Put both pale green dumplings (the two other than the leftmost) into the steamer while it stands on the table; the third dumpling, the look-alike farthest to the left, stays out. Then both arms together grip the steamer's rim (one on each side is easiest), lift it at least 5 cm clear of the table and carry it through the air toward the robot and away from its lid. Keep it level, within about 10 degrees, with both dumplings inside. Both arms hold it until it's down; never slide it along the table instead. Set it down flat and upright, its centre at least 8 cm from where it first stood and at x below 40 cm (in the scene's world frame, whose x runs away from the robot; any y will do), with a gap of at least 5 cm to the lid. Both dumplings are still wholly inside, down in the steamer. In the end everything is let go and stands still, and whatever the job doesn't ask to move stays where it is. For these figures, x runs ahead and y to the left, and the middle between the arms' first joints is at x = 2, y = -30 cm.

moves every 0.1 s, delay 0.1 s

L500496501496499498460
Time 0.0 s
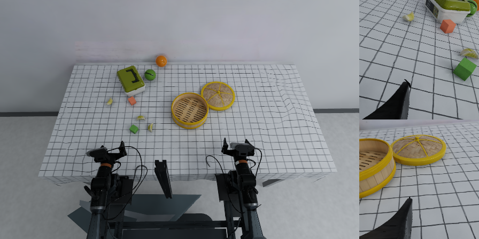C562 R574728345504535594600504495100 L421730340494539592597479515100

L500491502492498496460
L501484508486497494465
L502480512482497493484
L509481518480500494494
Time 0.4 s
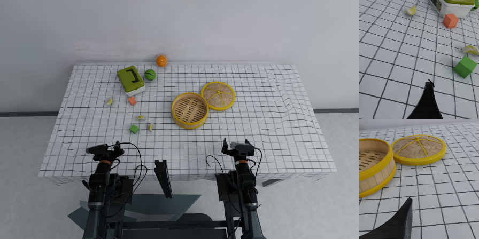C562 R574728345504535594600504495100 L420727341494549587596479518053

L516484522480504495500
L524490524480508497500
L527493526480510500500
L531498527481511503500
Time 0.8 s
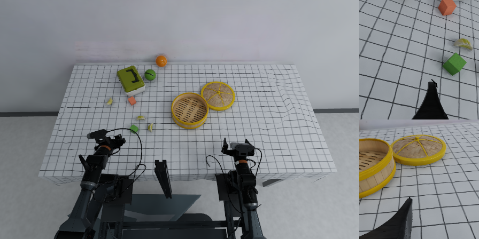C562 R574728345504535594600504495100 L426722348502567574596478518050

L533501527482512504500
L524502519488508503500
L525505517489507504500
L529509518488508505500
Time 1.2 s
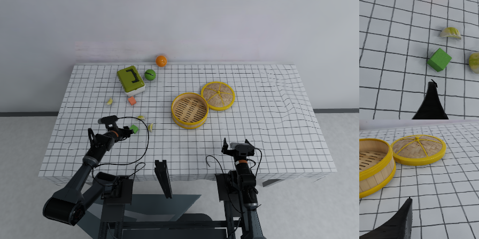C562 R574728345504535594600504495100 L435723356507580560598483510050

L528508518489508505500
L530511517489508506500
L532513515489507506500
L532514515490507507500
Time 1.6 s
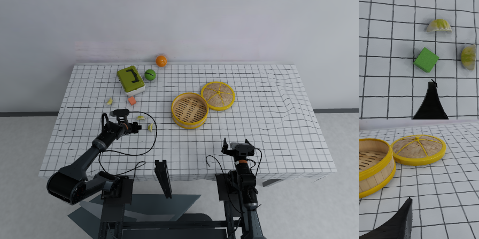C562 R574728345504535594600504495100 L444726362508588548599490503050

L522510510493505505500
L518510507495504504500
L517510505495503504500
L517509505495503504500
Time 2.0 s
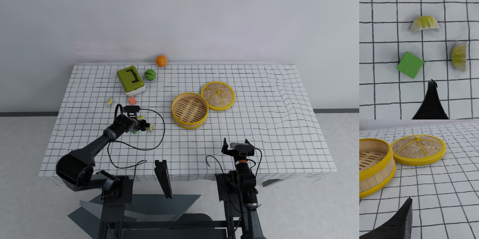C562 R574728345504535594600504495100 L451730365506591541600495497050

L515508504496503504500
L512506503497502503500
L510505502498502503500
L509505502498501502500
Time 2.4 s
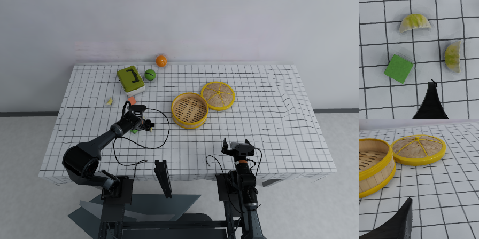C562 R574728345504535594600504495100 L456733367504593536600498494050

L508505502498501502500
L508504502498501502500
L507504502498501502500
L505502502
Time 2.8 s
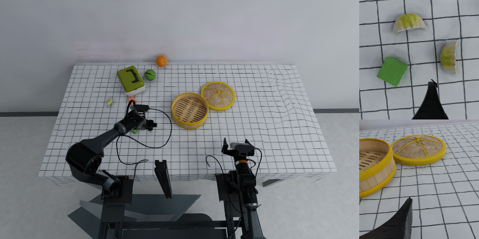C562 R574728345504535594600504495100 L459735368503594534600500492050

L503501501
hold
hold
hold
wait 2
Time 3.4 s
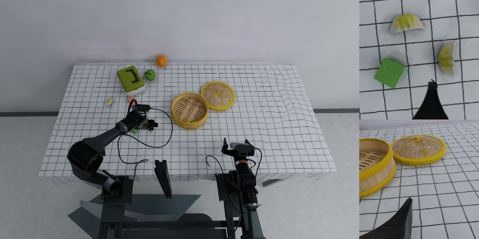C562 R574728345504535594600504495100 L460735368502594533600501492050

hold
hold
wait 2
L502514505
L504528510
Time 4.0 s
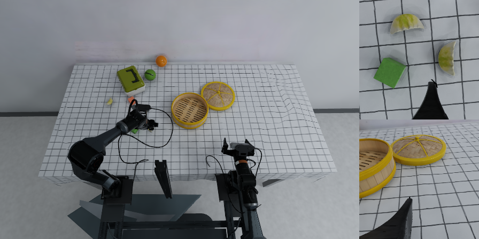C562 R574728345504535594600504495100 L460736368502594533600501492050

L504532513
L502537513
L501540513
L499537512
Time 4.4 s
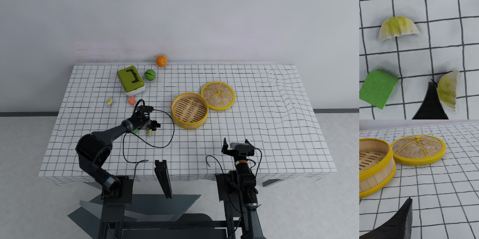C562 R574728345504535594600504495100 L462746372502594533600501491050

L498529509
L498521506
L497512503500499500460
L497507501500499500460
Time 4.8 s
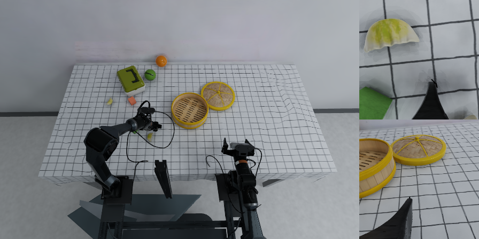C562 R574728345504535594600504495100 L463754375502594533600501491043

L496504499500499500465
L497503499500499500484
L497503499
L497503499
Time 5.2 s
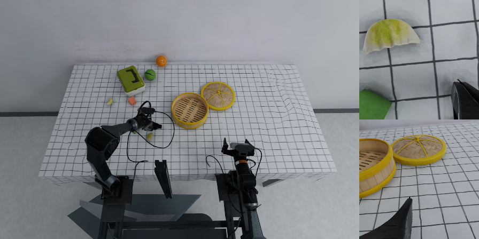C562 R574728345504535594600504495100 L462755376501594533600502491000

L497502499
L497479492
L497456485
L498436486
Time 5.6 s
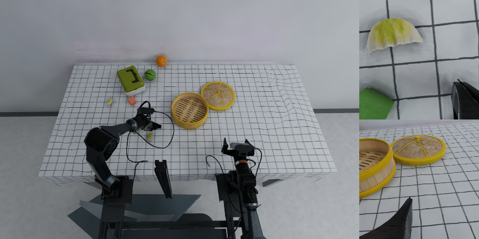C562 R574728345504535594600504495100 L461753375501594534600502492000

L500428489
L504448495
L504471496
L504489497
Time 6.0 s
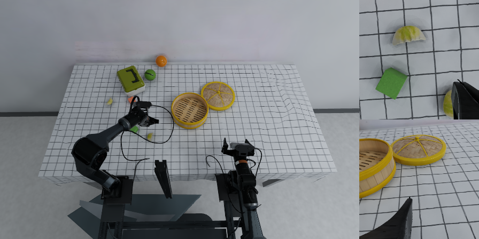C562 R574728345504535594600504495100 L460735373500594534600503493000

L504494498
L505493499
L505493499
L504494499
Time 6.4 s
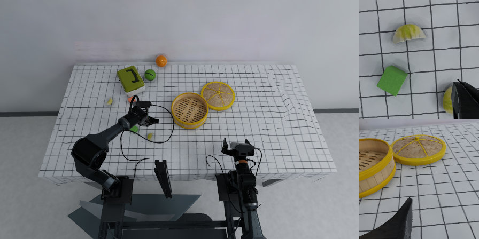C562 R574728345504535594600504495100 L460734372500594533600503493000

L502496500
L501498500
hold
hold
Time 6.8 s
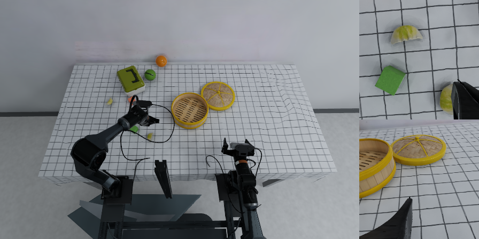C562 R574728345504535594600504495100 L461733372501594533600502492000

hold
L501502488498501500540
L501503477496502500540
L500504479496501500540
L498507477495501501527
L498508477495500501513
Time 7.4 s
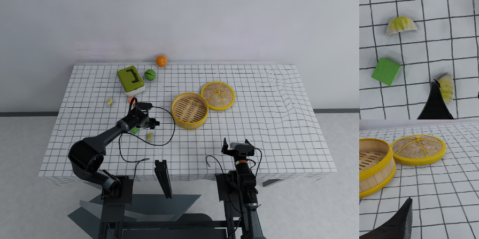C562 R574728345504535594600504495100 L462732368502595531600501490049

L498508477494500502500
L497507479495500502500
L497507482496500501500
L497507485496500501500
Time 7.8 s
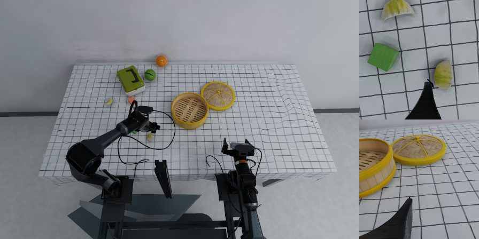C562 R574728345504535594600504495100 L463733362502596528599501488057

L497507486496499501500
L497506487497499501500
L497506487497499501500
L497506488497499501500
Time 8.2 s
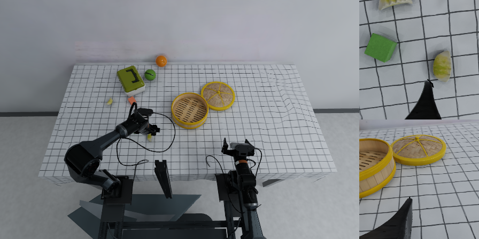C562 R574728345504535594600504495100 L463733358502597526599501488057

L496506491497499501500
L496506493
L496506495
L496505496
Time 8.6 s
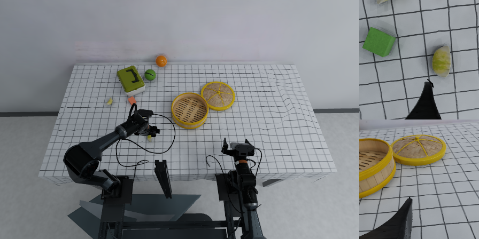C562 R574728345504535594600504495100 L463733357503597525599500488057

L496505496
L496505496
L497504497
L498503499
L499501500
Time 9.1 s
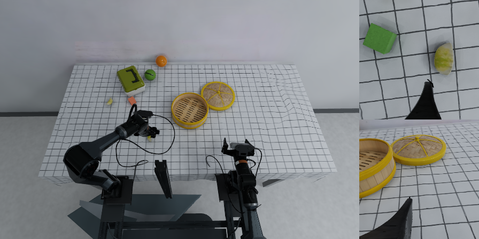C562 R574728345504535594600504495100 L462734356502597523599501488057

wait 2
L501515504496502501491
L502529508491503502491
L503536511490505502495
L504538513493505500500
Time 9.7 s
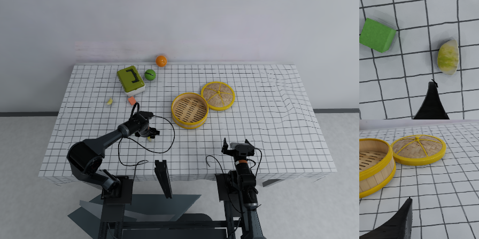C562 R574728345504535594600504495100 L462740356500599516599502487049

L506538515497504499500
L506536514
L504529509
L502522506
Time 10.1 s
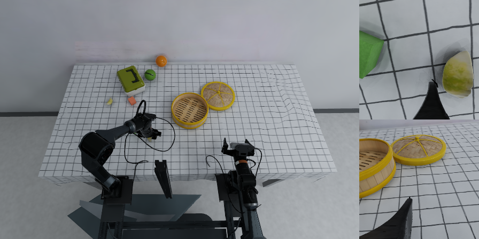C562 R574728345504535593600504495100 L463752359500599511599502484049

L501513505501501500460
L501507504501501500460
L500503503500501500466
L500503503500501500476
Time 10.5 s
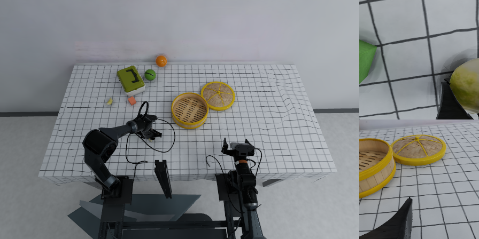C562 R574728345504535593600504495100 L463756359500599511599501484025

L500503503501501500476
L500503503501501500476
L500479500
L500455497
L499434497
L500424498
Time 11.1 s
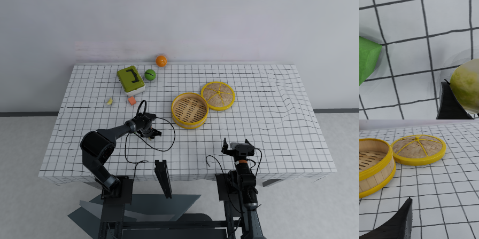C562 R574728345504535593600504495100 L463749360500599512599501484025

L500446498
L501471497
L501488497
L502493499
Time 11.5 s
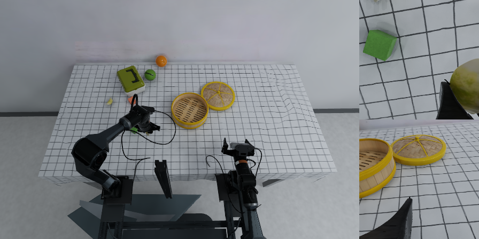C562 R574728345504535593600504495100 L462735359499599511599502484025

L502493499
L502492500
L502493500
L502495500
L501498499
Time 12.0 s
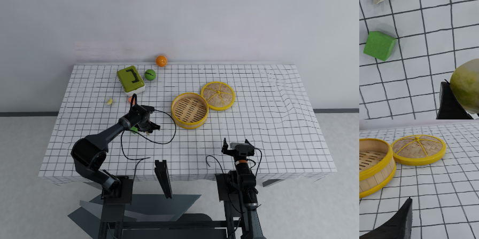C562 R574728345504535593600504495100 L463733360501599512599501484025

hold
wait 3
L511500506501502499490
L521500512502504498490
L532501519504506498490
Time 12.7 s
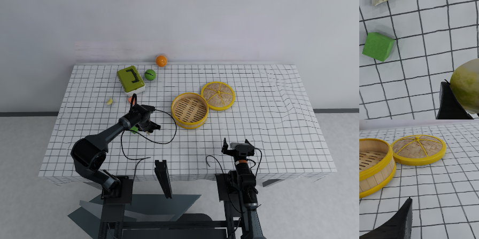C562 R574728345504535593600504495100 L464732360501599513599501483025

L537503522504508498490
L539504524505508497490
L540503525506508497490
L540503525506508497490
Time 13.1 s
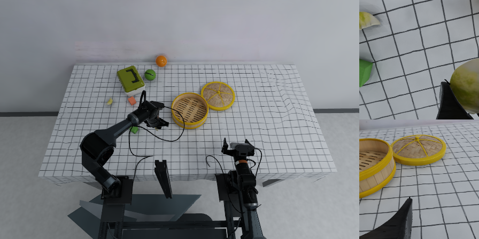C562 R574728345504535593600504495100 L476732366505599516597499475025

L540503525506508497490
L539503526507509497490
L539503526507509497490
L539503526507509498490
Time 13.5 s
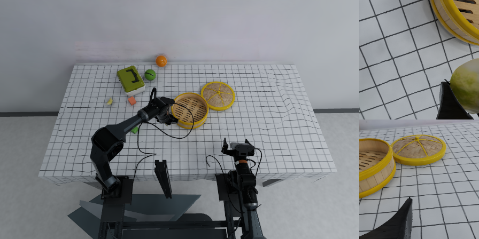C562 R574728345504535593600504495100 L489732374511597521594496467025

L539503527507508498490
L539503527507508498490
L538503526507508498490
L538503526507509498490
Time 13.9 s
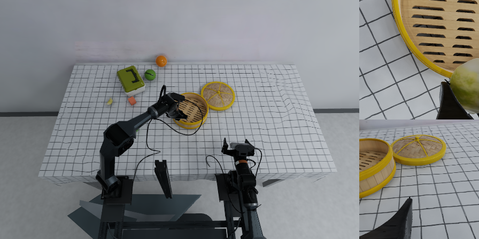C562 R574728345504535593600504495100 L502733382516595525591496458025

L538503525507509498490
L538503525506509498490
L537508524506509498490
L536512523506509498490
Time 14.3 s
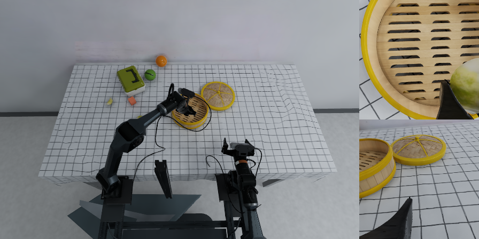C562 R574728345504535593600504495100 L515733390522593531586496449025

L534514521505509499490
L524526514501506502490
L514537508497503505490
L507544503494501506490
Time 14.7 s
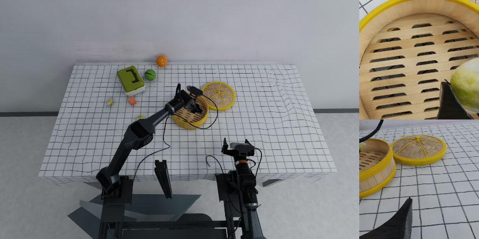C562 R574728345504535593600504495100 L525738397526591532582498442025

L503536502495500505490
L501525501498500503490
L501511501
L501504501
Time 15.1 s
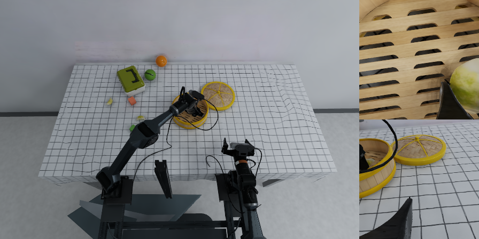C562 R574728345504535593600504495100 L526749397521594527581499442025

L501504502501500499518
L500504502501500500518
L500503502501500500515
L500502502
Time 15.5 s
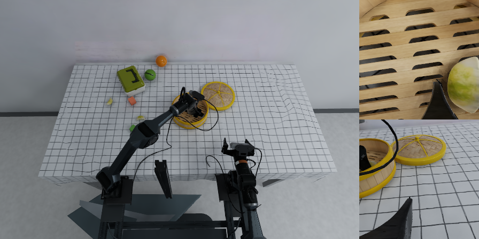C562 R574728345504535593600504495100 L526749397521594527581499442040

L500502502
L499502501
L499502501
hold
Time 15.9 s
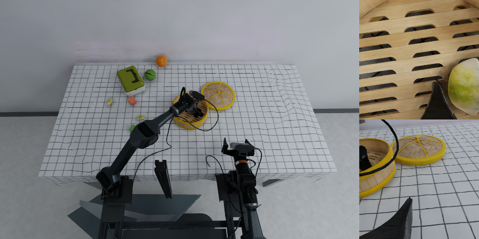C562 R574728345504535593600504495100 L526750397522594528581499442041

hold
L500488501501500499500
L500475501502500497500
L494458501504501496508
L487446500505503495508
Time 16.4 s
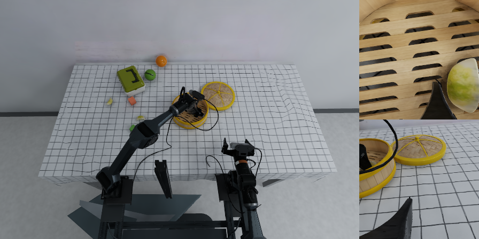C562 R574728345504535593600504495100 L527746397523593529581498442043

L473461499503507499500
L462480499501510503500
L457496500499512506500
L456502499498512507500
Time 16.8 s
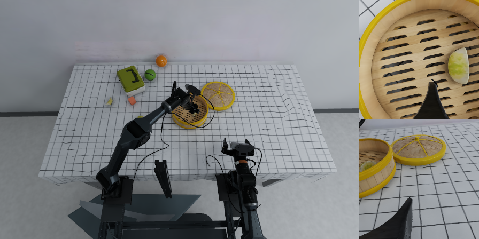C562 R574728345504535593600504495100 L518734396525592531576501435049

L456501498498513506500
L457499498499513506500
L457499498499513506500
L456499498499513506500
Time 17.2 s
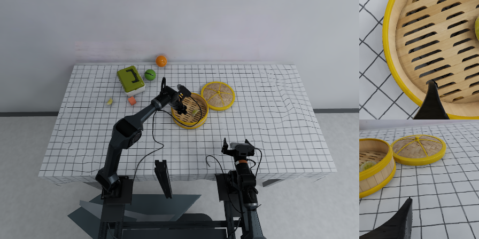C562 R574728345504535593600504495100 L503735395521594525565505425049

L456500497498513506500
L456500497498513506500
L456500496498513506500
L455501495497513507500
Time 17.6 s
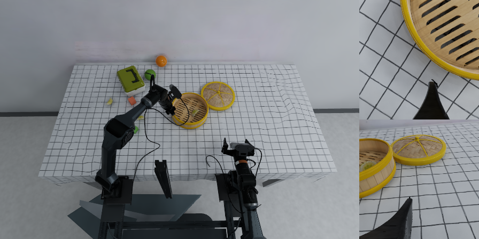C562 R574728345504535593600504495100 L489735395518596522553509416049

L455501494497513507500
L454501494496513507500
L455501494496513507500
L454501494496513507500
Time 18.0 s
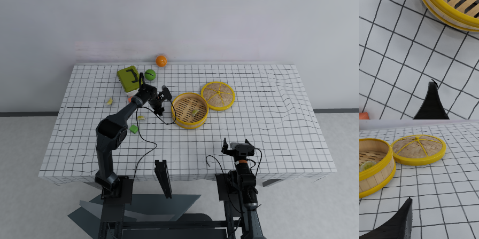C562 R574728345504535593600504495100 L474735394513598518539511409049

L454502493497513507500
L457502493497512507500
L469502494497508505500
L473501495497507504500
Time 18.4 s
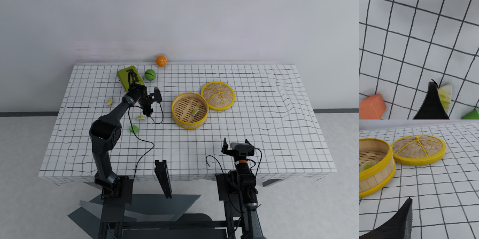C562 R574728345504535593600504495100 L461735393508599515525512404049

L476501495497506504500
L476501495498506504500
L479501495498505504500
L482501495498504503500
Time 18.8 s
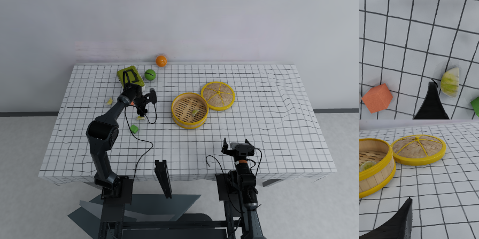C562 R574728345504535593600504495100 L454735392506599514518512402049

L485501496498504503500
L486501496497503502500
L487501496497503502500
L487501495497502502500
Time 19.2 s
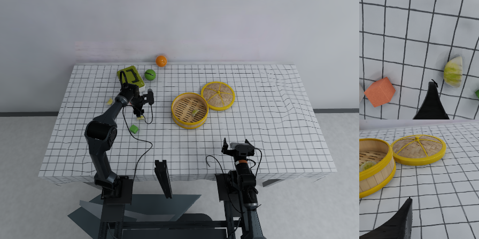C562 R574728345504535593600504495100 L450735392504599513514513402049

L488501495498502502500
L491501495498501502500
L493501496
L495500496
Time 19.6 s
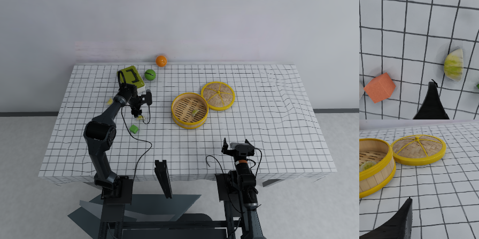C562 R574728345504535593600504495100 L448735392503599513511512401049

L496500496
L496500496
L496501496
L497501497
L498501498
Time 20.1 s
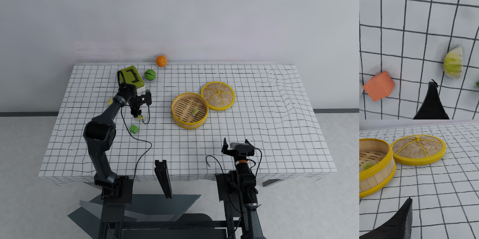C562 R574728345504535593600504495100 L447735391503599512511512401049

hold
hold
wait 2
L500515499495499501500
L500530498490498502500
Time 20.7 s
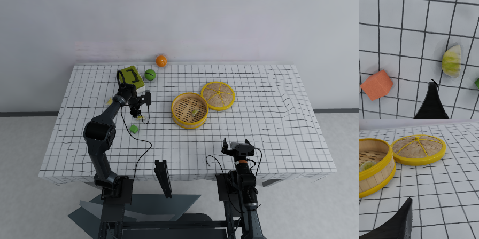C562 R574728345504535593600504495100 L446735391502599511512511401049

L500535498489498502500
L500538500492498502500
L501539503496498501500
L502535504
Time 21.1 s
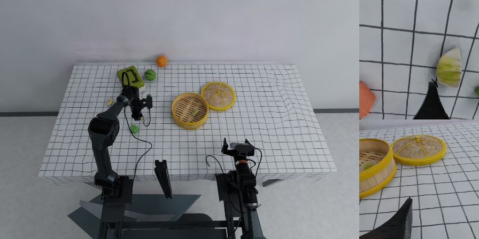C562 R574728345504535593600504495100 L446746389499600499512499401049

L502530503
L502523502
L502514502501499499460
L502509502501499499460
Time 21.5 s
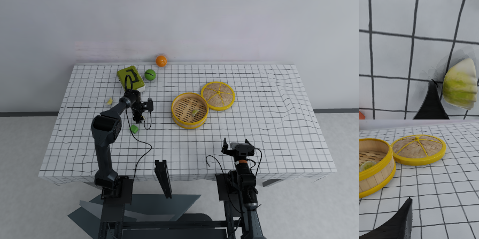C562 R574728345504535593600504495100 L446755389499600498513498401042

L502505502500499500465
L502505501500499500476
L502505501500499500476
L502505502500499500476
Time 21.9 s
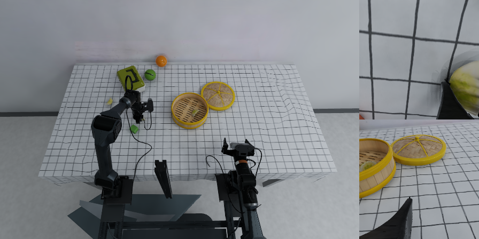C562 R574728345504535593600504495100 L446755389499600498513499401024

L501480501
L501456501501499499490
L501435503509500497490
L501422502516500495490
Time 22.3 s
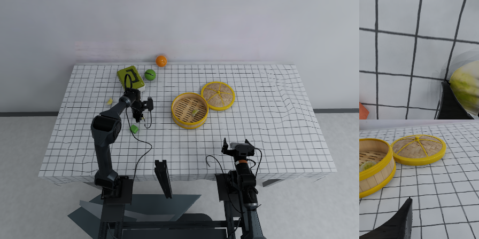C562 R574728345504535593600504495100 L446750390499600499513499401024

L501443502514500496490
L500469500508500498490
L500490498
L500496497
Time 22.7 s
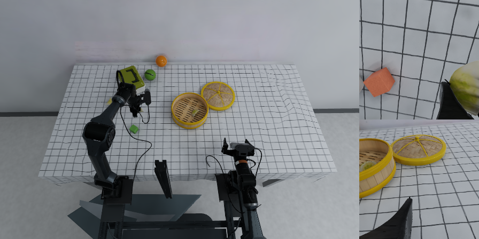C562 R574728345504535593600504495100 L446734391503599513514512402024

L500495497
L500495497
L500495498
L500497499
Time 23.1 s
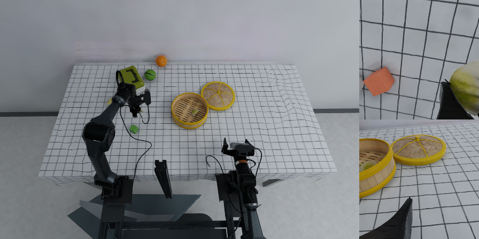C562 R574728345504535593600504495100 L446733391503599513514512402024

hold
hold
hold
L510500502500496498490
L520500504500493496490
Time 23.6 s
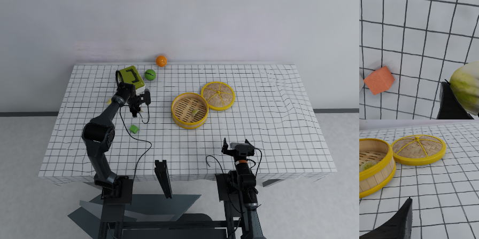C562 R574728345504535593600504495100 L446733391503599513514512402024

L533499507501488494490
L544500511502486492490
L541500510502487492490
L542501511502487491490
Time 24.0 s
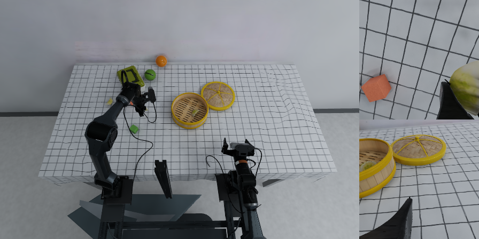C562 R574728345504535593600504495100 L453732392505599514525512404024

L544500512502486491490
L541500513502487491490
L544499513503486491490
L546499513503485491490
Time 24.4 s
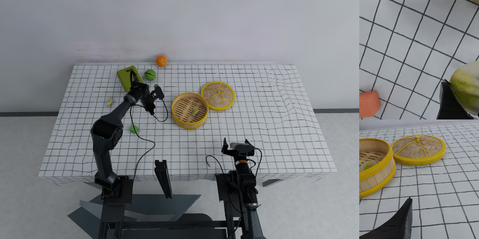C562 R574728345504535593600504495100 L466733394510598516541510410024

L542499512503487491490
L543499513503487491490
L545499514503486491490
L542499513503487491490
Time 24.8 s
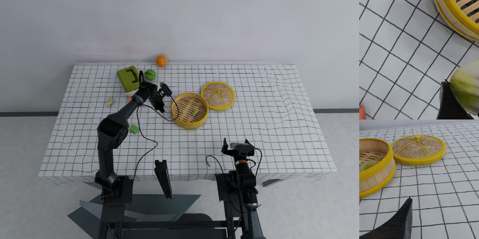C562 R574728345504535593600504495100 L478733397514597520556509417024

L543499512503487491490
L544499513504486491490
L540499513504487492490
L542499513504486492490
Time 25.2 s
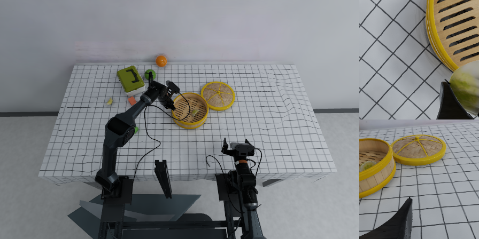C562 R574728345504535593600504495100 L491733400519595524568505427024

L544498514504486492490
L540498513503487492490
L539505511502487493490
L538514510501486494490
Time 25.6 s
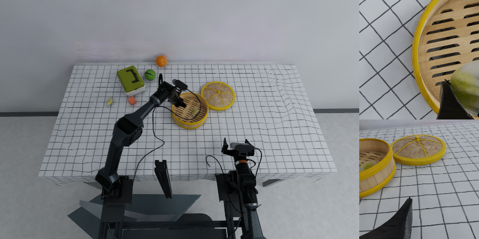C562 R574728345504535593600504495100 L504734404522593530579501439024

L527512507501490496490
L517522504498495500490
L510531503496498503490
L507536504495500505490
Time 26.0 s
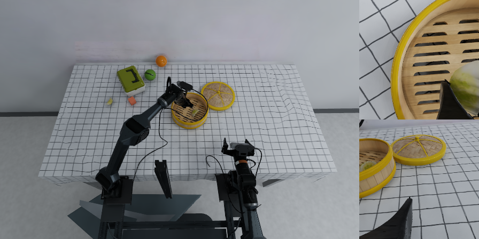C562 R574728345504535593600504495100 L511740405520593530585498448024

L505530502497500503490
L505520501
L505507502
L505503502
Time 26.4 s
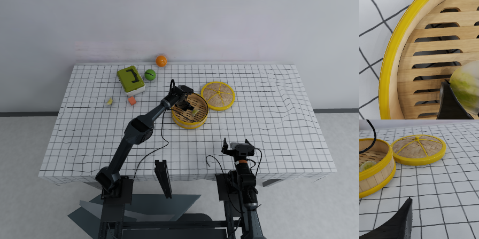C562 R574728345504535593600504495100 L511749405516595526586499449024

R500490502495500501460 L505502502501501500518
R500481505491501502460 L505502502501501500518
R499470513486501503460 L505502501501501500515
R498465521483501503479 L504501501
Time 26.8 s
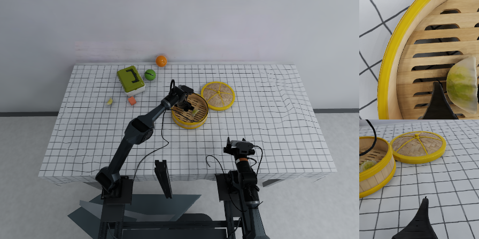C562 R574725346504542591600505494061 L512750406516595526586499449040

R497470520485501503492 L504500501
R494476525486499502500 L503490502503501498500
R490482530485498502500 L502481502503501497500
R488483533484497502500 L501476502504500497500
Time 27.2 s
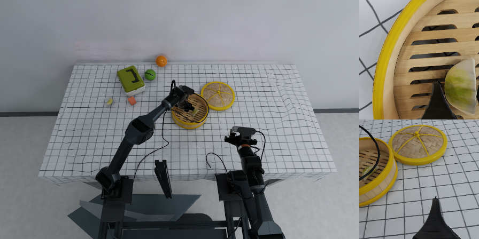C562 R573715353503556583600506492047 L512749406517595526585499448041

R486487536485497502500 L498469500504499497505
R485492538485497501500 L495464499505498496505
R482496540485497501500 L493462498505498496500
R487498527489498501500 L495473499504498497500
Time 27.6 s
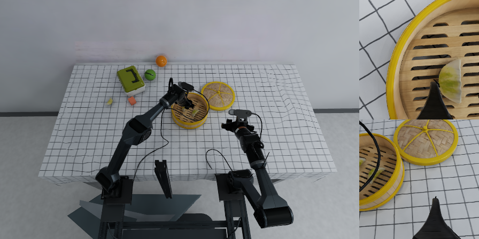C562 R569711365500570572600506495047 L512740406520593531586499449046

R487502527490498500500 L492484499502494499500
R485507530489498499500 L487493498501489500500
R481506537488497500500 L484496497500486500500
R487505527491498499500 L489496498500489500500
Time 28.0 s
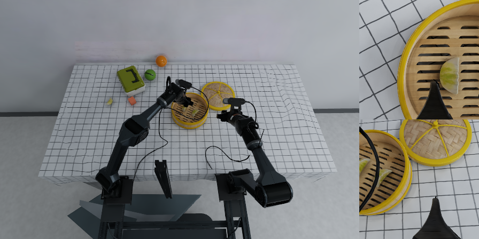C562 R564712375498578562600506496047 L509734405518592535589499455046

R487511525491498499500 L488496498501489500500
R483512527491498499500 L485497497501488500500
R480517533489498499500 L481497496501486500500
R485512523492499499500 L487497498501489500500
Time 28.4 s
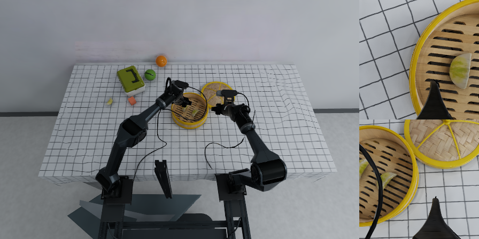C562 R559716384497585553600504498047 L505734404513592537595500468046

R486515522492499498500 L486497498501489500500
R484519523492498498500 L485497496501488500500
R482522526491498498500 L482498495500487500500
R486518520493498498500 L486498497501489500500
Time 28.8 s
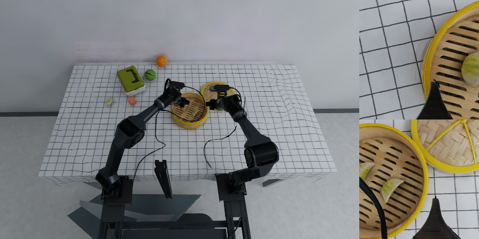C562 R553722392498589545600503499047 L500733403507592539598501480046

R487515515494499498500 L488498498501491500500
R489514513495499498500 L489498498501492500500
R490514512495499498500 L490498497500493500500
R492513510495499499500 L491498498500494500500
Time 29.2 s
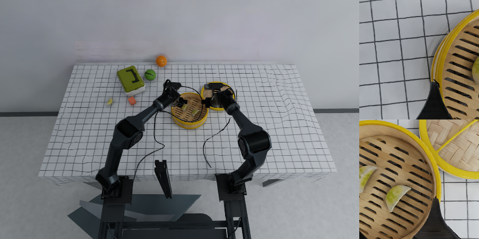C562 R549728398499592539600501500047 L497733403502592540600501491046

R493510508496499499500 L492498498500495500500
R494508506497499499500 L492499497500495501500
R493506505 L492499497500495501500
R493506505497500499500 L492499497500496501500
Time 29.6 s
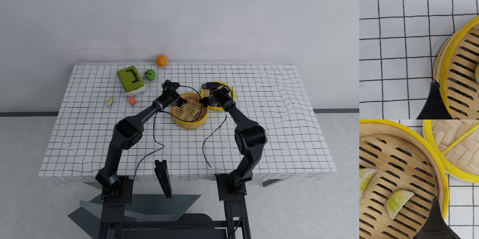C562 R547732400499594535600500501047 L495733403501591541600501496046

R494506505 L492500496499496501500
R495506505 L492500496499497501500
R497504503 L493500497
R498502502 L494499497
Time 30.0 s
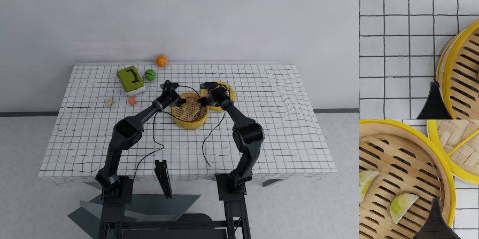C562 R545734401500594533600500501047 L494733402499591541600501500046

R499500502 L495499498
R499499502 L495499498
L495499498
L496499498
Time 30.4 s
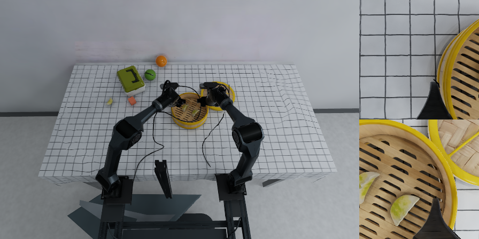C562 R545734402500594533600500501047 L494733402499591541600501500046

L497500499
L498500500
hold
hold
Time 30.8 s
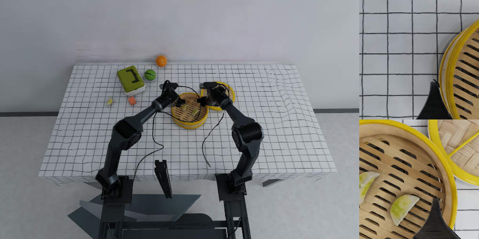C562 R545734402500594533600499501047 L493733402498591541600502500046

hold
R501512501 L501512503505500500500
R502524502 L502524506510500500500
R502533502 L504535507509500499500
R502538501 L507538505506501498500
R502529501 L508528503503501498500
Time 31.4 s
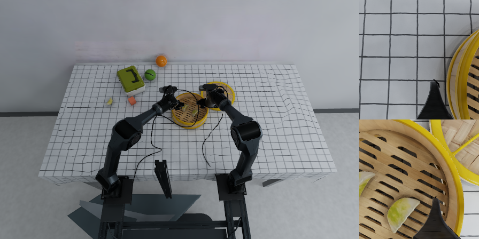C562 R545740402500595532600499502047 L492740403496588547600503502046

R502519501 L506521501
R502509501500500500495 L506512500501501499495
R502505501500500500495 L505507500501501500495
R502504500500500500490 L505505499500502500490
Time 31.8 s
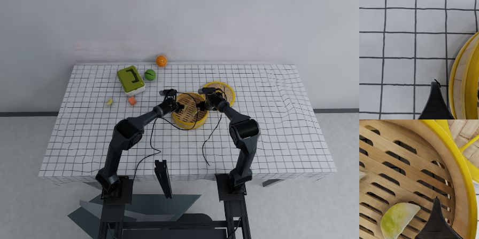C562 R545746402500595532600499502044 L492745403497587549600502503043

R501502500501500501490 L505505499500502500490
R501502500501500501490 L505505499500502500490
R501502500501500501490 L505505499500501500490
R501501500500500500490 L504504499500501500490
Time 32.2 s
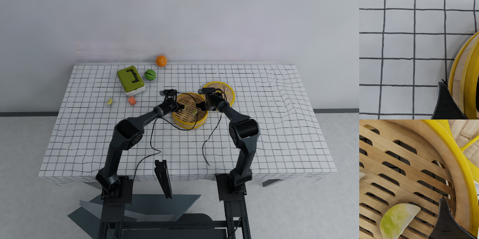C562 R545747402500595532600499502030 L492746404497587549600502502028

R501501500500500500490 L503503499500501500490
R501500500500500500490 L502501500500501500490
R501500500500500500490 L500500500500500500491
R501500500500500500492 L500500500500500500493
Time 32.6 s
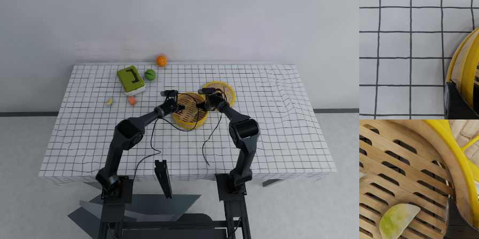C562 R545747402500595532600499502015 L493746403498587549600502501013

R501500500500500500493 L500500500500500500494
R501500500500500500494 L500500500500500500495
R500500500500500500495 L500500500500500500495
R500500500500500500495 L500500500500500500505
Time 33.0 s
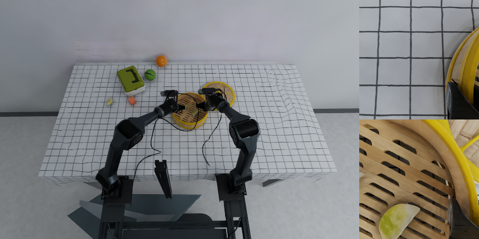C562 R545747402500595532600499502011 L493746403498587549600502501011

R500493500500500500505 L500493500
R500486500 L500486500
R500471500 L499471500
R500457500 L500456500
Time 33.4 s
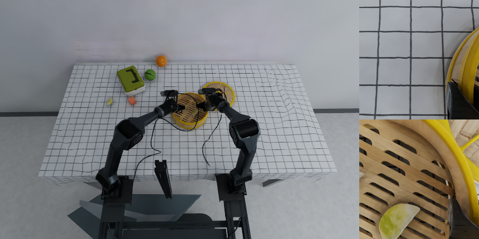C562 R545746402500595531600499502011 L493746403497587548600502501011

R500445502 L501444501
R500441502 L501440502
R500457501 L501456501
R500474500 L500473499
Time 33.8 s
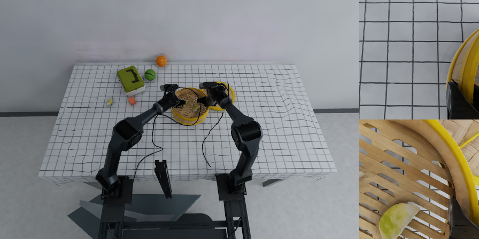C562 R545733402500595531600499502011 L493733404497587548600503502011

R500486501 L500486498
R500490501 L500489499
R500489502 L500489499
R499489502 L500489500
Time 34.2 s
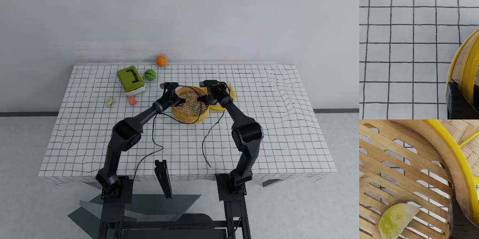C562 R545731402500595530600499502011 L493731404497588548600503502011

R500491502 L500490500
R500493502 L500492500
R500496502 L500495500
R500498502 L500497500
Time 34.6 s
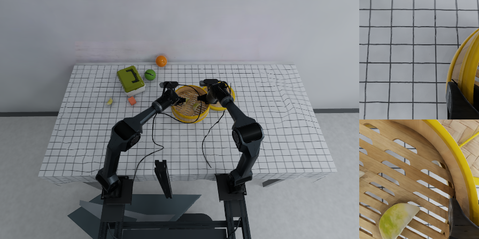C562 R545729402500595531600499502011 L493728404497587549600502501011

hold
hold
hold
R497500491 L498500489
R494500480 L495500479
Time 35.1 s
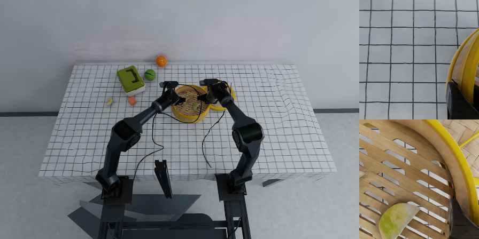C562 R545728402500595531600499502011 L493728403497587549600502501011

R492501467 L492501466
R491503461 L491503460
R492503464 L492504463
R492507464 L492508464
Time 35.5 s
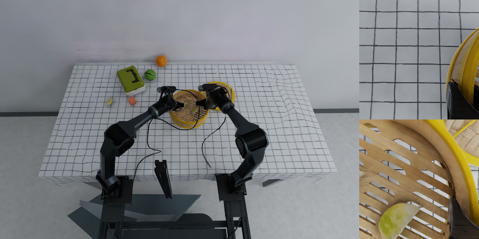C562 R542727391499595531600500503011 L491727393497588548600502502011

R492511463 L492512463
R493512467 L493513467
R495524478 L495525477
R498533487 L497534487
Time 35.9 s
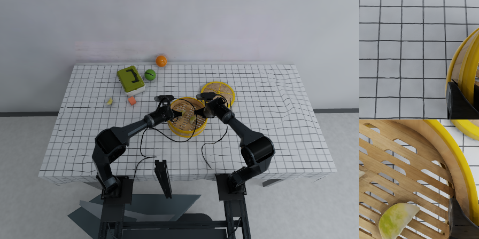C562 R540729380500595532600499503011 L488728381498587549600502502011

R499533493 L499533493
R500531496 L500532496
R501529498 L500531498
R501529499 L500530498
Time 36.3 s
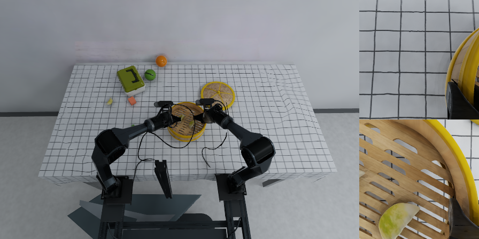C562 R539737377499594533600500503011 L488736379498587550600501502011

R501527498 L500528498
R501523498 L500525498
R501520498 L500522498
R502516497 L500518498
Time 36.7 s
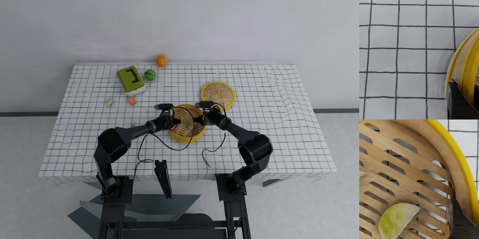C562 R539742378499594534600500503011 L488742379498587550600501502011

R501516497 L499517497
R501517497 L499518497
R501518497 L499519497
R502517497 L500519497
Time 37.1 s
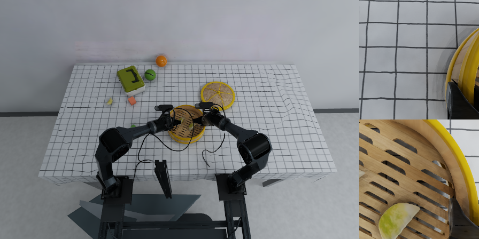C562 R539745378499594534600500503011 L488744379498587550600501502011

R502514496 L500516497
R502512496 L500513497
R502510496 L499511497
R502510496 L499511497
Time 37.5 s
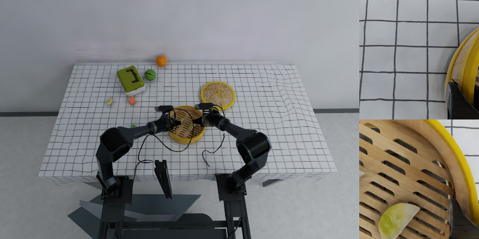C562 R539746378499594534600500503011 L488745379498586550600501502011

R502510496 L500511497
R502510496 L499511497
R501509497 L499510497
R501507497 L499510496
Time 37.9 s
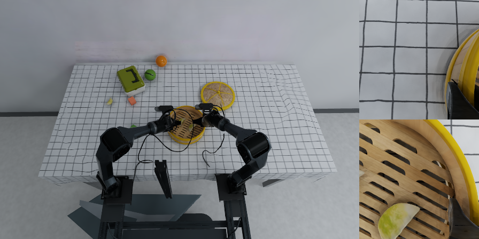C562 R539747378500594534600500503011 L488746379498586551600500503011

R501506498 L499509496
R501505498 L499509496
R500503499498500499529 L499505498498501501529
R500501500498500499529 L500502500498501502529
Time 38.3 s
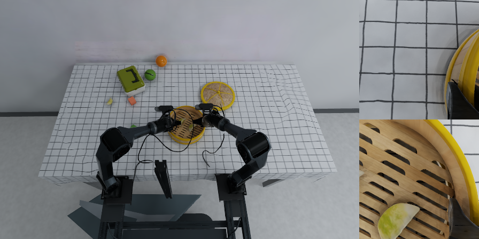C562 R539747378500594534600500503011 L488746380498586551600500503011

R500499500499500500519 L500498501498500501518
R500497500 L500493503
R500480500 L500474504
R500463500 L500457505501498498500
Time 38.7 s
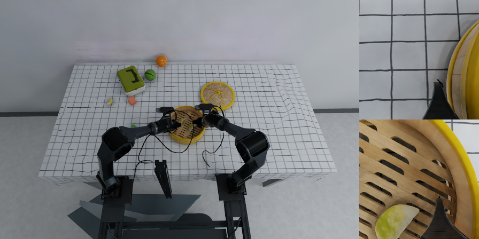C562 R540748378500594533600499502040 L488748378498588548600503499039

R504450497 L496444503502497498500
R508445493 L492439500502497498500
R516449486 L483442495501497499500
R522453481 L476446490
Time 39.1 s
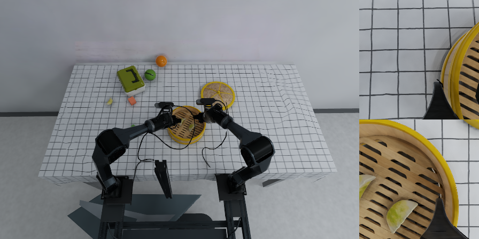C562 R541735379500594534600500501040 L487735378499587549600502499039

R517468484 L481461493
R509482488 L488476497500497498500
R502492492 L493487500500497499500
R500494494 L495489502501497498500
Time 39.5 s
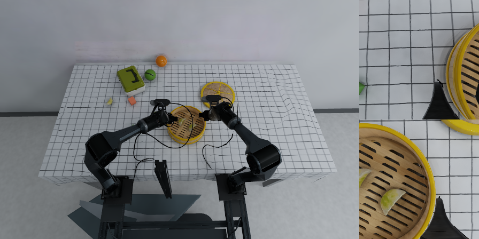C562 R546726376501594534600499501040 L483726375498587548600503498039

R500494495 L495489502501497498500
R500494495 L495489502501497498500
R500495496 L496491502
R499496498 L498494502
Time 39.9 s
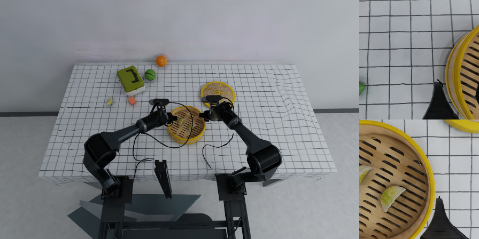C562 R546725375500594533600499502040 L483725375499587549600502499039

R500498499 L499496501
L500498501
hold
hold
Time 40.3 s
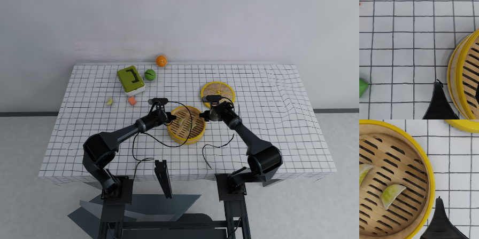C562 R546725374500595533600499502040 L482724375498587549600502501039

hold
hold
hold
hold
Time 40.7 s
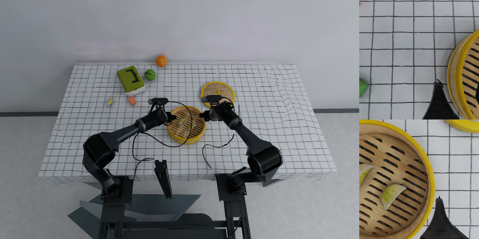C562 R546725374500595533600499502040 L482723375498587549600502501039

hold
hold
hold
hold
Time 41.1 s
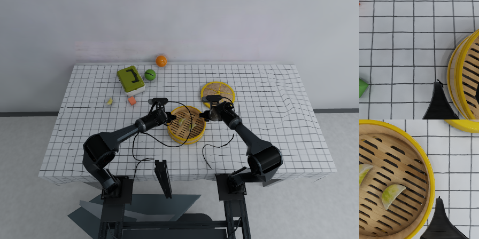C562 R546725374500595533600499502040 L482723375498587549600502501039

hold
hold
hold
hold
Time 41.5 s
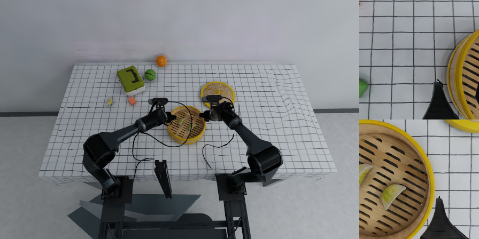C562 R546725374500595533600499502040 L482723375498587549600502501039

done
